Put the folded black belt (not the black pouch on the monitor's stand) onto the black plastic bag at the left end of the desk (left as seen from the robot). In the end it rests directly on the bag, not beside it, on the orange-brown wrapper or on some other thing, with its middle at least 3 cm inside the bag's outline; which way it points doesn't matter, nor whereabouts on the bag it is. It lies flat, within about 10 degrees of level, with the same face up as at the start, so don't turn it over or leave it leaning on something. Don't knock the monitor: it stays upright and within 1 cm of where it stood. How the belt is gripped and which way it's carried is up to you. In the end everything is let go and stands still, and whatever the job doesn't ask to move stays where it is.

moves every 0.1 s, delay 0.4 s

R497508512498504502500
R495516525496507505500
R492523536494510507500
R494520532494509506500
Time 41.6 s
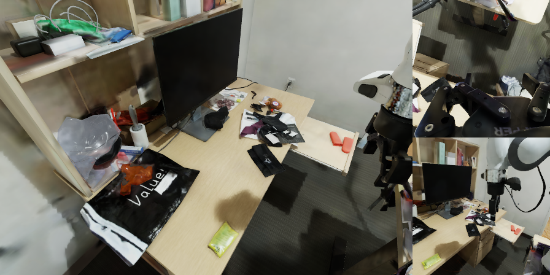C542 R591592324516599500473504404088e694486305

R493521533494509507500
R491522533494509508500
R490524537494510509500
R493519531495508507500
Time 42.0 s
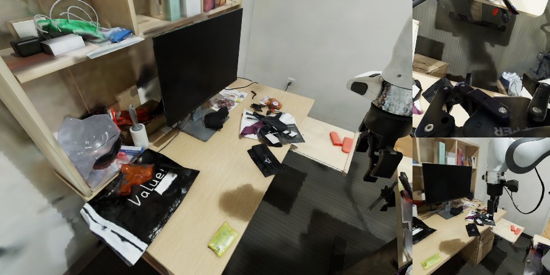C542 R590596330511599496467500406088e692486306

R492520532494508507500
R491521534494509507500
R490524539493510508500
R492520533495508507500
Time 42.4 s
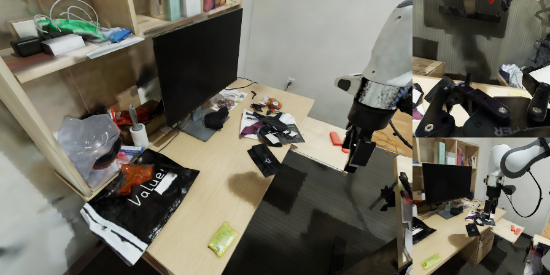C542 R588602340504599490457493410088e688486309

R492521534495508507500
R490521535495509507500
R488523539494510508500
R490519534495508507500
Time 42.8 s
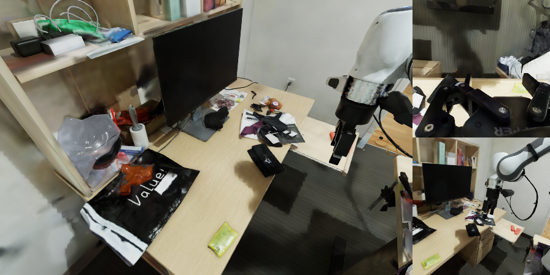C542 R586608349496599484450484415088e683485313

R489520537495508507500
R487520540495509507500
R485522544495510508500
R487518538496508506500
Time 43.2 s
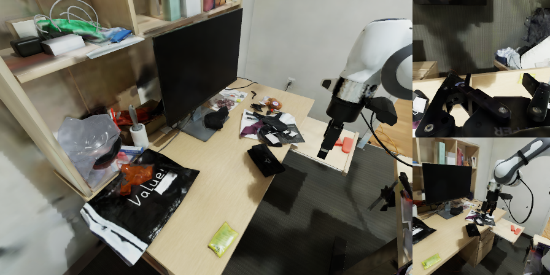C542 R585615359487597480443476422088e677486318

R487520539496508506500
R486522541496509507500
R485524545495510509500
R488520539496507507500
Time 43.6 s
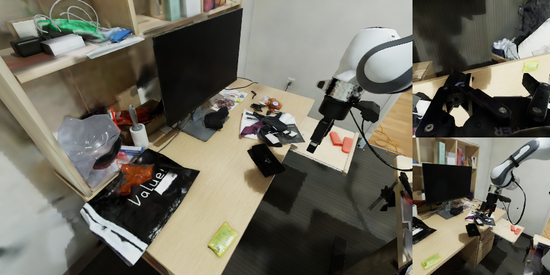C542 R583621368479595476437468429088e670488323

R488521541496508507500
R486522542496509507500
R484523545495510508500
R487519538496507507500
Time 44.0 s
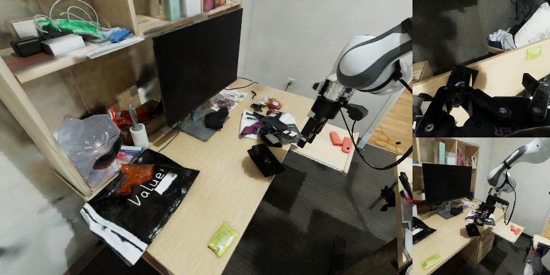C542 R581627378470592474433460438088e663491330

R487521539495507507500
R486521539494508508500
R484521541493509509500
R486518535494507508500
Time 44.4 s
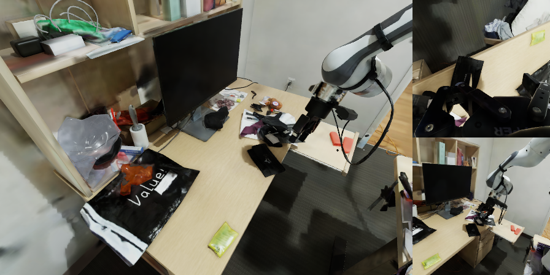C542 R579633389461588474430453446088e656495337

R486516532494506508500
R486513527495505508500
R486511524495504507500
R487509522496504507500
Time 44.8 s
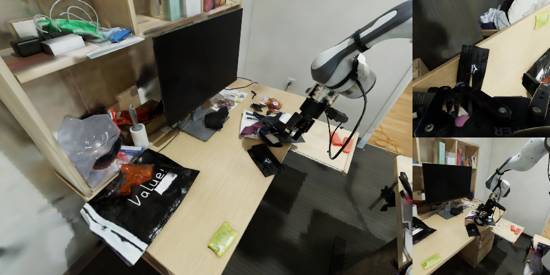C542 R577640399454585474428447456088e651501344

R488507519496503506500
R489505516497502506500
R490503513497502505500
R490502512498502505500
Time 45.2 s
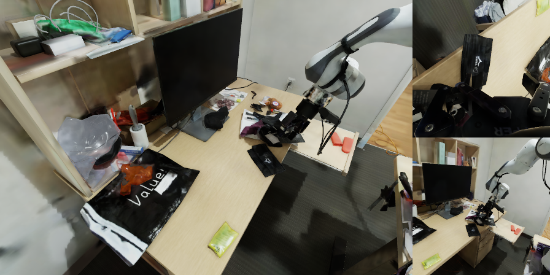C542 R576645406448582474427442463088e648506351

R491502512498502505500
R491502511498501505500
R492501510498501505500
R493499507498500505500
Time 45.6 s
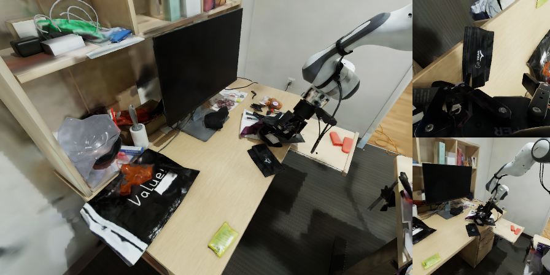C542 R575647410446580474428440466088e647509354

R493498505498500504500
R494497504499499504500
R494496503499499504500
R494496503499499504500
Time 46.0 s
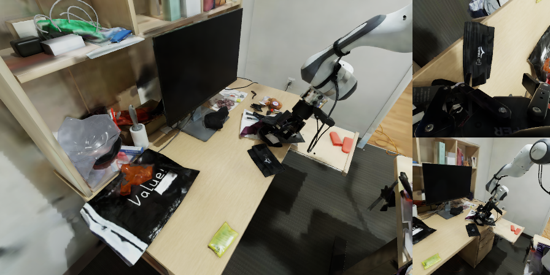C542 R574648413444579475428439468088e646511356

R496497503
R498499503
hold
hold
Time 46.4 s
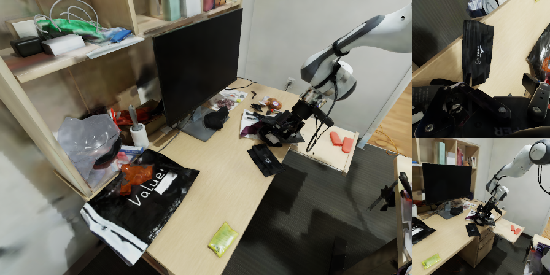C542 R573648413443578474429437469088e646511357

hold
hold
hold
hold
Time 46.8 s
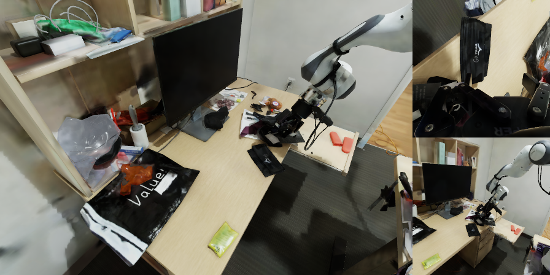C542 R573648414441576474430435469088e646512358

hold
R489508494
R479517488
R473523485
R468530484
R467533485502501497500
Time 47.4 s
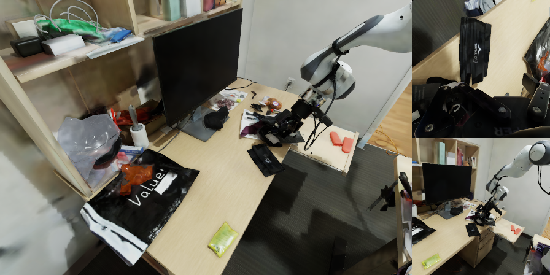C542 R572648414441576473431435469088e646512358

R468532488503501497500
R469534489503501497500
R469535490503501497500
R478534495503501498500
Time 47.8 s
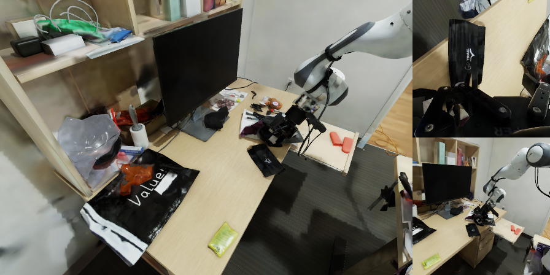C542 R564652408440574471432433470088e643516359

R488532501503501498500
R496526505503501498500
R500521506503502498500
R502513502503502499500
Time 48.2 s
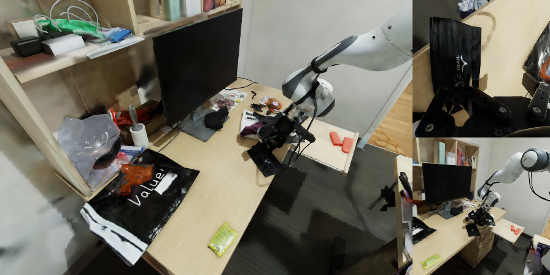C542 R555661402440575471432434470088e637522360

R505508497502502500500
R511506487501503504500
R517505479499504506500
R522505474498504506500
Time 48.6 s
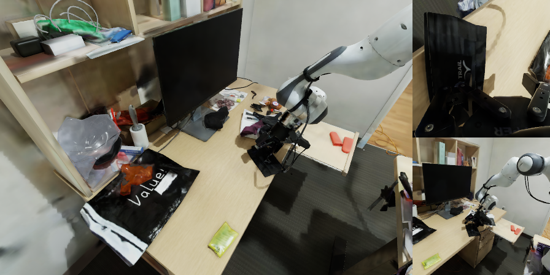C542 R552667401440575471432433470088e634527361

R523504475498502503500
R524505473497501502500
R523505472497500501500
R522505472497500501500
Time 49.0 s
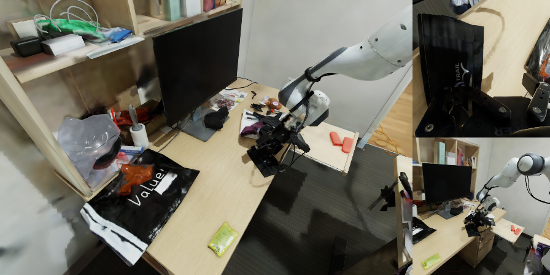C542 R552667400434570474436429473088e635527362

R522505473497500501500
R521506475497500501500
R521506476497500500500
R521506477497500500500
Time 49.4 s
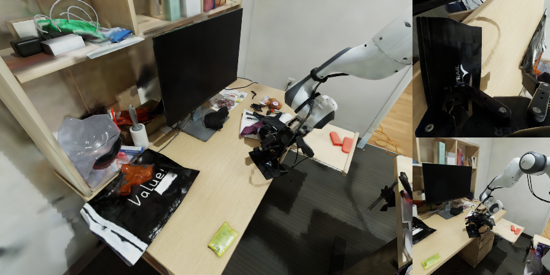C542 R554666397429565474440424475088e638525364

R521506477498500500500
R519507479
R518508481
R517508484499500497500
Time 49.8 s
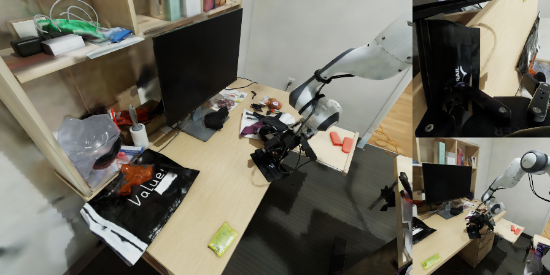C542 R555665394426562474443421478088e640524364

R516508485499500496500
R516508485499499496500
R516508486499499496500
R516508486499499496500
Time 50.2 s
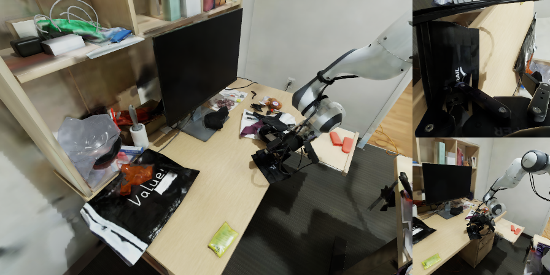C542 R556665392424559474445420478088e641524365

R515508486499499496500
R513500488499499496500
R511493490499499496500
R508480494499499496500
R506468498499500497500
R521467498498503499500
R538471496497506502500
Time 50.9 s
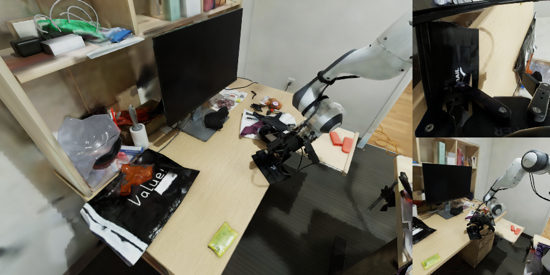C542 R556665392424559474445420479088e641523364

R541480493496505501500
R549487492496507504500
R552491491497507505500
R555493490498508506500
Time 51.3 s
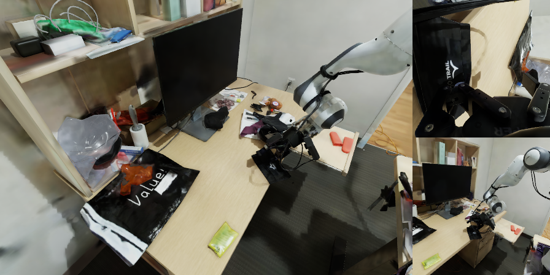C542 R556659393423559475445419479088e643520363

R557495489498508507500
R558496490498509508500
R551496490498508507500
R538510490498506508500
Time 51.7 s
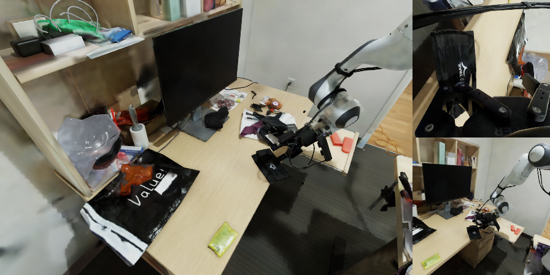C542 R567657394418554479448416486088e649516364

R526523490498504509500
R516530490498502508500
R509541491497500508500
R502544494497500508500
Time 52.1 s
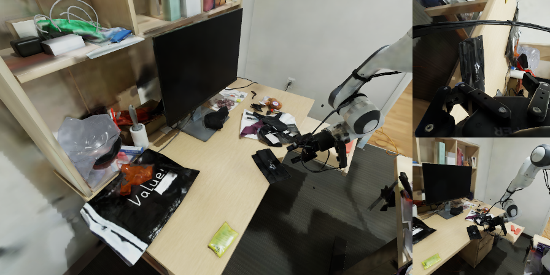C542 R582657394412546486455411492088e655516368

R499543497498499507500
R499533498499499505500
R494523497
R490514496
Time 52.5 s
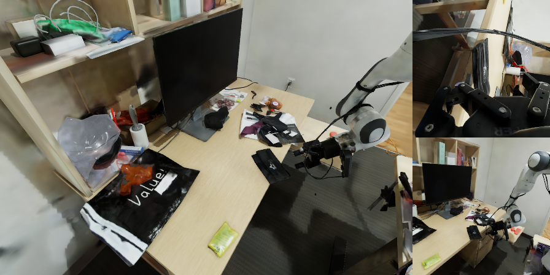C542 R586664392408537488464407495088e657523374

R487508496
R487505494
R490505492
R492507491
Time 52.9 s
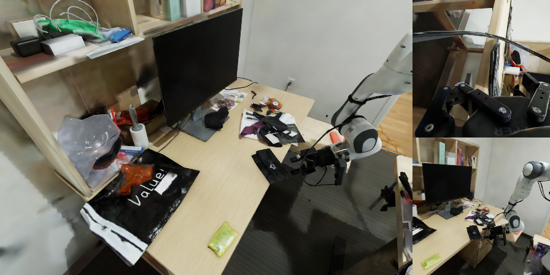C542 R585673392406531488470405495088e656534381

R493508491498499497500
R493508491498499497500
R493508491498499497500
R495508492499499496500
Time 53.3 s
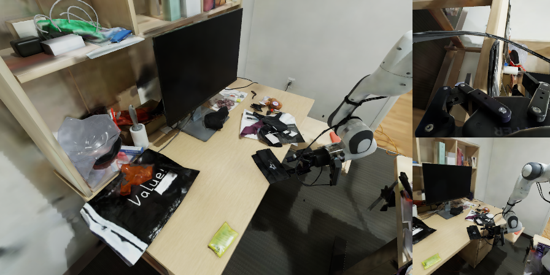C542 R581672392405529488472404495088e655536381

R498509492499498496500
R500509492499498496500
R502509492499498496500
R503509492499498496500
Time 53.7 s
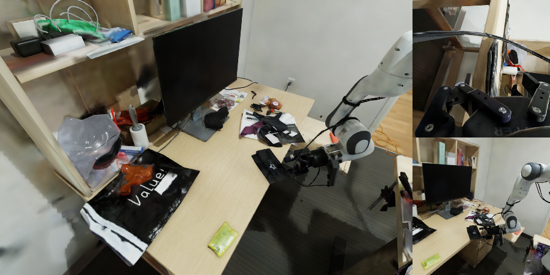C542 R578672392405528488473404495088e654536381

R503509492499498496500
R503508493499499496500
R502506495499499497500
R502503497
hold
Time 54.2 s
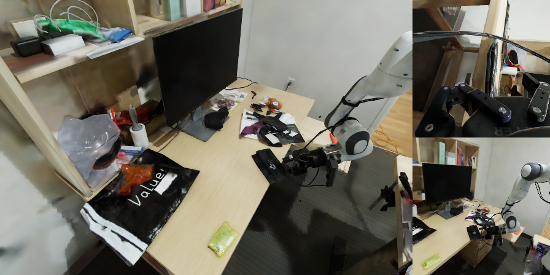C542 R577673391405528488472404495088e653536381

R502499501
R502499501
R501499501
hold
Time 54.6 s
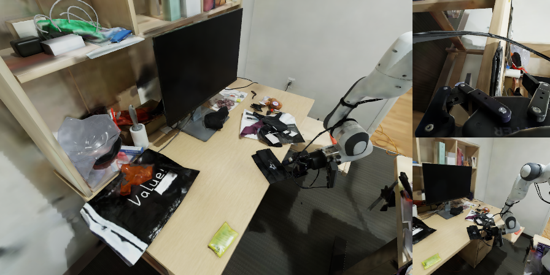C542 R577674390406530487470405495088e652537380

R500498499
R500498499
R500498500500500500460
R500497500500500500460
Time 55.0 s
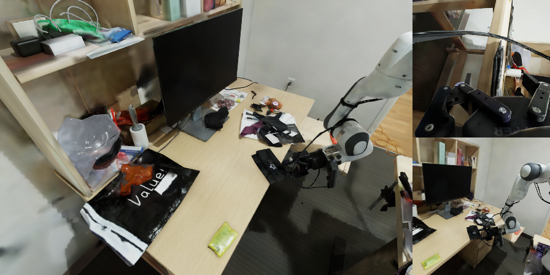C542 R578675390406531487469405496088e652537380

R500495500500500500460
R500492500500500500460
R499480500500500500460
R499469499500500500460
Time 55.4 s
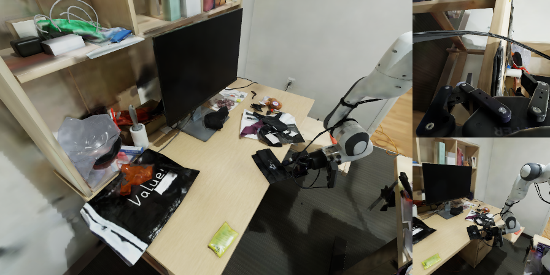C542 R578675390406531487469405496080e652537380

R489456495500500500460
R479447492500500500467
R468453487500500499477
R461462484500501498487
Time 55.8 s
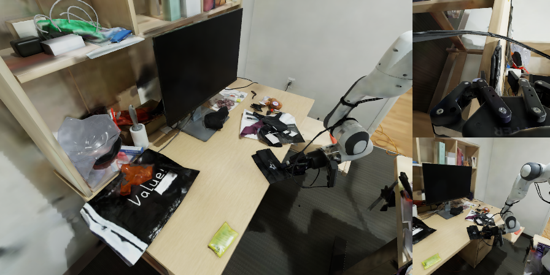C542 R577673390406531487470405496039e652535379

R458472483500501498492
R457482483500502498492
R457489485500502498492
R456493487
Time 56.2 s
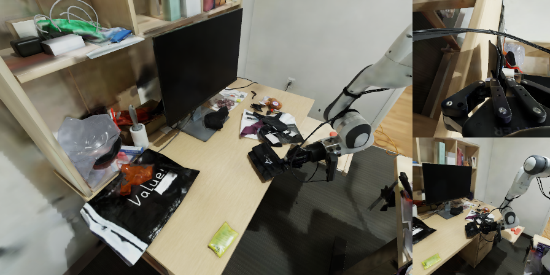C542 R571661390405530487470405496008e651527374

R466496493
R464497496501502499492
R461498497501503499492
R455498495501504499492
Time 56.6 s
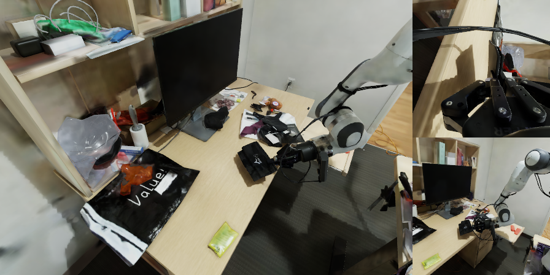C542 R557656384406532488469405497008e647522368

R462500495
R459502493
R457503495500502500492
R453504495500503500492
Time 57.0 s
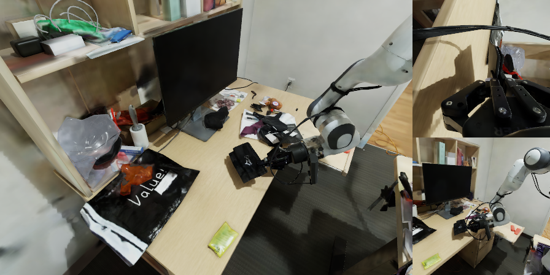C542 R547654381406533490467405497008e643522365

R461505497
R459505496500503499493
R457505496500503499492
R451504495500503499493
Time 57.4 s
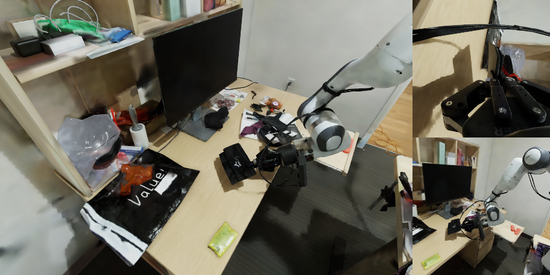C542 R536652377406533491467406497008e638523361

R460504496
R458505496500503499492
R457505497500503499492
R452505496500504499493
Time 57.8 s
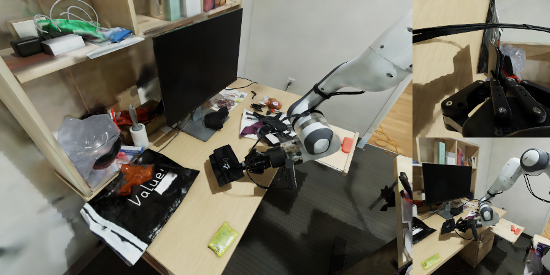C542 R524652374406534493466406498008e633525359

R460506498500503499492
R458506497500503499493
R456506497500503499492
R451506497500504499492
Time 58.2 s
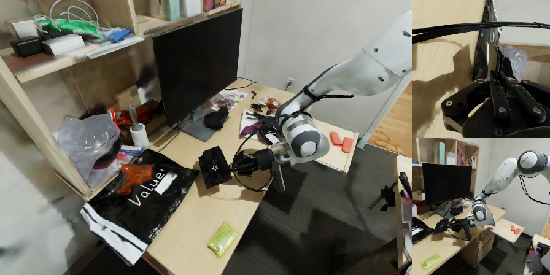C542 R513651371406534495466406498008e629528356

R459506498500503499492
R458507498500503499492
R456507499500503499492
R451507499500504499493
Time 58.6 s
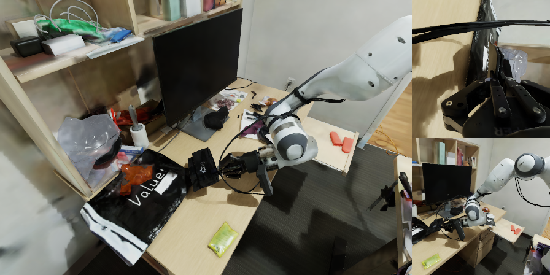C542 R501650368406535496465406498008e624532352

R460507501500504499492
R461510501500504499492
R464513503500504499493
R465514505500503499493
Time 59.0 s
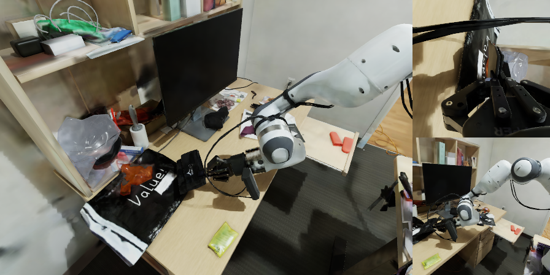C542 R490649364407536497464407499008e619538349

R470514506500503499492
R477518508
R484520510
R488521512
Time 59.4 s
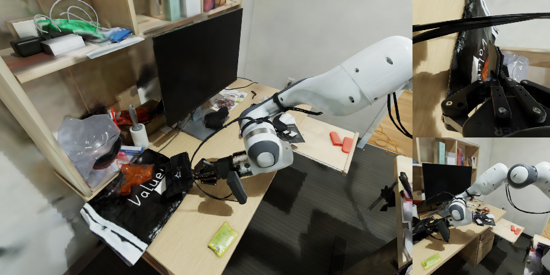C542 R479649361407536499464407500008e614545345

R491521512
R493519512
R494517511
R495517510
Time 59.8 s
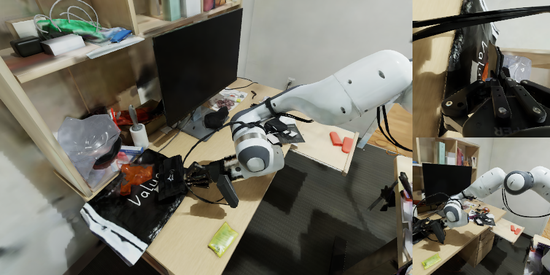C542 R473652360407537500463407501008e612552342

R496516509
R497513509e500519504
R497511509e500516505
R498508509
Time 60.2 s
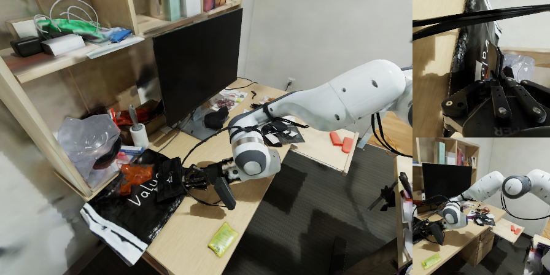C542 R472655360407537500463407502008e610556342

R498507509
R499506509
R499506509
R500506509
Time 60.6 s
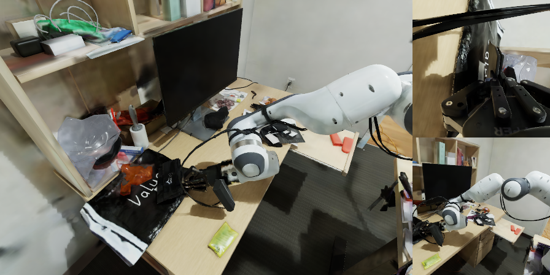C542 R471657360407537500463407502008e610559341

R500505508
R500503505
hold
R499499498
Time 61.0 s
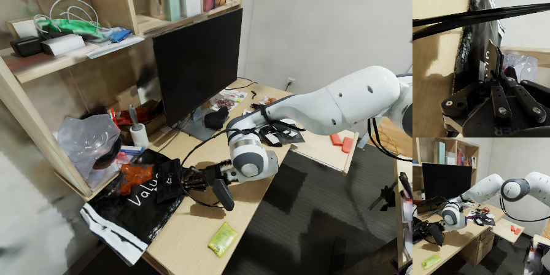C542 R471658361407537501463407501008e610560342

R500498497
R500498498
hold
hold
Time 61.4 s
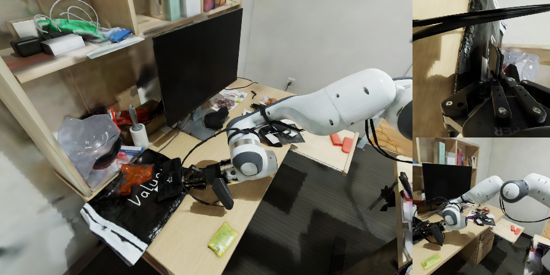C542 R471659363407537501463407502008e610562343

hold
R500501499500500497540
R500503499500500494540
R497506499500500489540
R494508498499500485530
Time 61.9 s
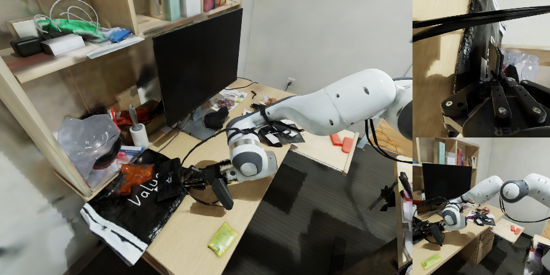C542 R471659363407537501463407501008e610562343

R496509498498501485521
R499510499498503488511
R510509500498504493500
R519508500497503497500
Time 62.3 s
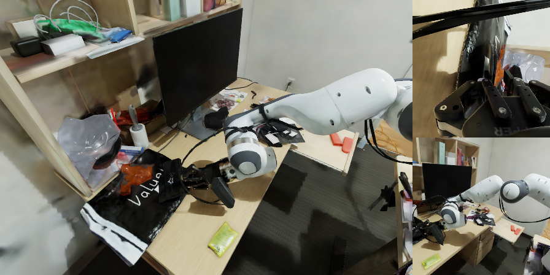C542 R472660363411545501455411499035e610563342

R527503501498502499500
R534497502
R540479501
R546464499
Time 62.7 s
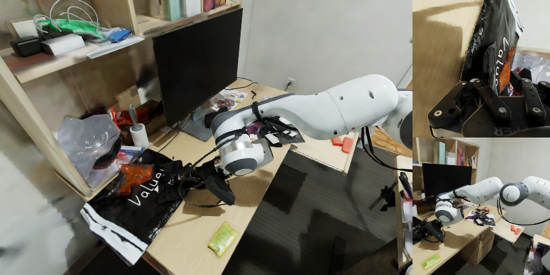C542 R472661362417555501445417499051e609565338

R546459499
R545460498
R536472498
R527484497e513460496
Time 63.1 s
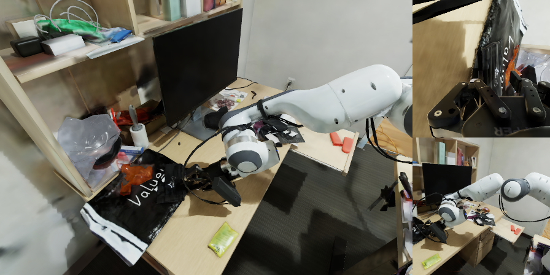C542 R479661363417556502444417500051e610558341

R519493497e508474495
R514498497
R510498498497501502500
R507497498497502502500
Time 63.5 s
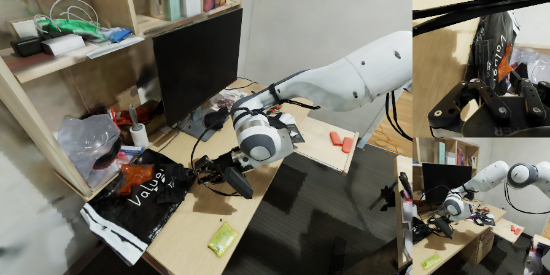C542 R487651363418557502443418500051e614543343

R506497499498502501500
R505498498
R504499497
R502500497
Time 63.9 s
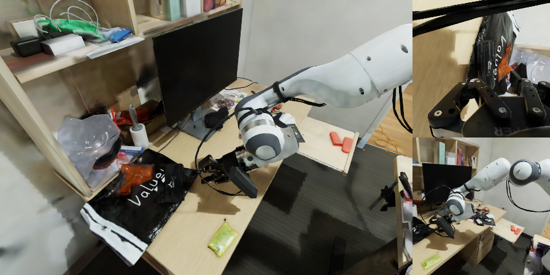C542 R489651363418557501443418499051e616539343

R500502499
R499502500
R499502501
R498502501
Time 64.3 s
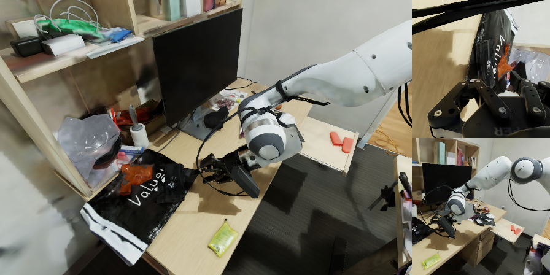C542 R491650362417556502444417501051e616537342

R498502501
R498502501
R498502501
R498502500
R498502501
R498502501
R498502501
R498502501
R498501501
R498501501
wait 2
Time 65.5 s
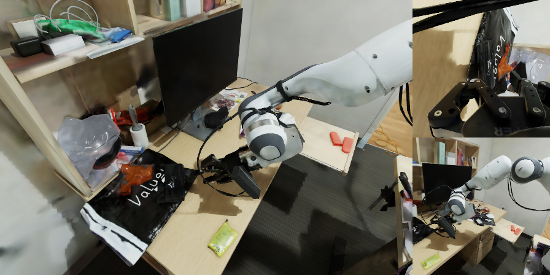C542 R491650362417556502444417501051e616536342

hold
hold
hold
hold
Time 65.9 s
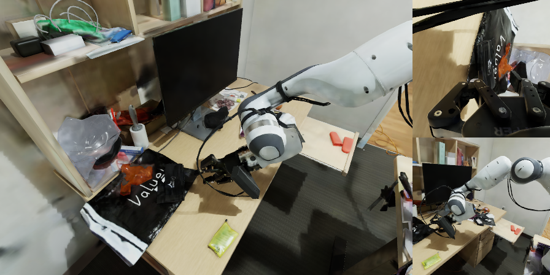C542 R491650362417556502444417501051e616537342

hold
hold
hold
hold
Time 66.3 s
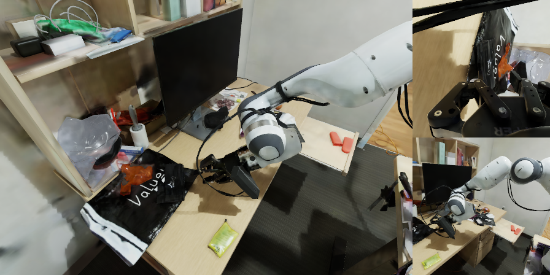C542 R491650363417556502444417501051e616537342

hold
hold
hold
hold
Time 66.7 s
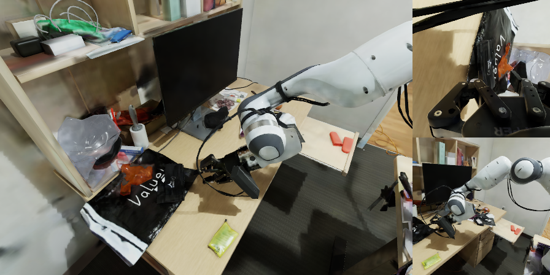C542 R491650363417556502444417501051e616537342

hold
hold
hold
hold
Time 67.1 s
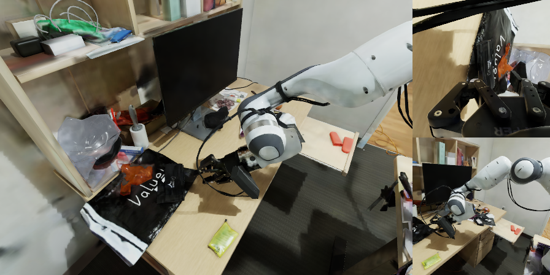C542 R491650362417556502444417501051e616537342

done
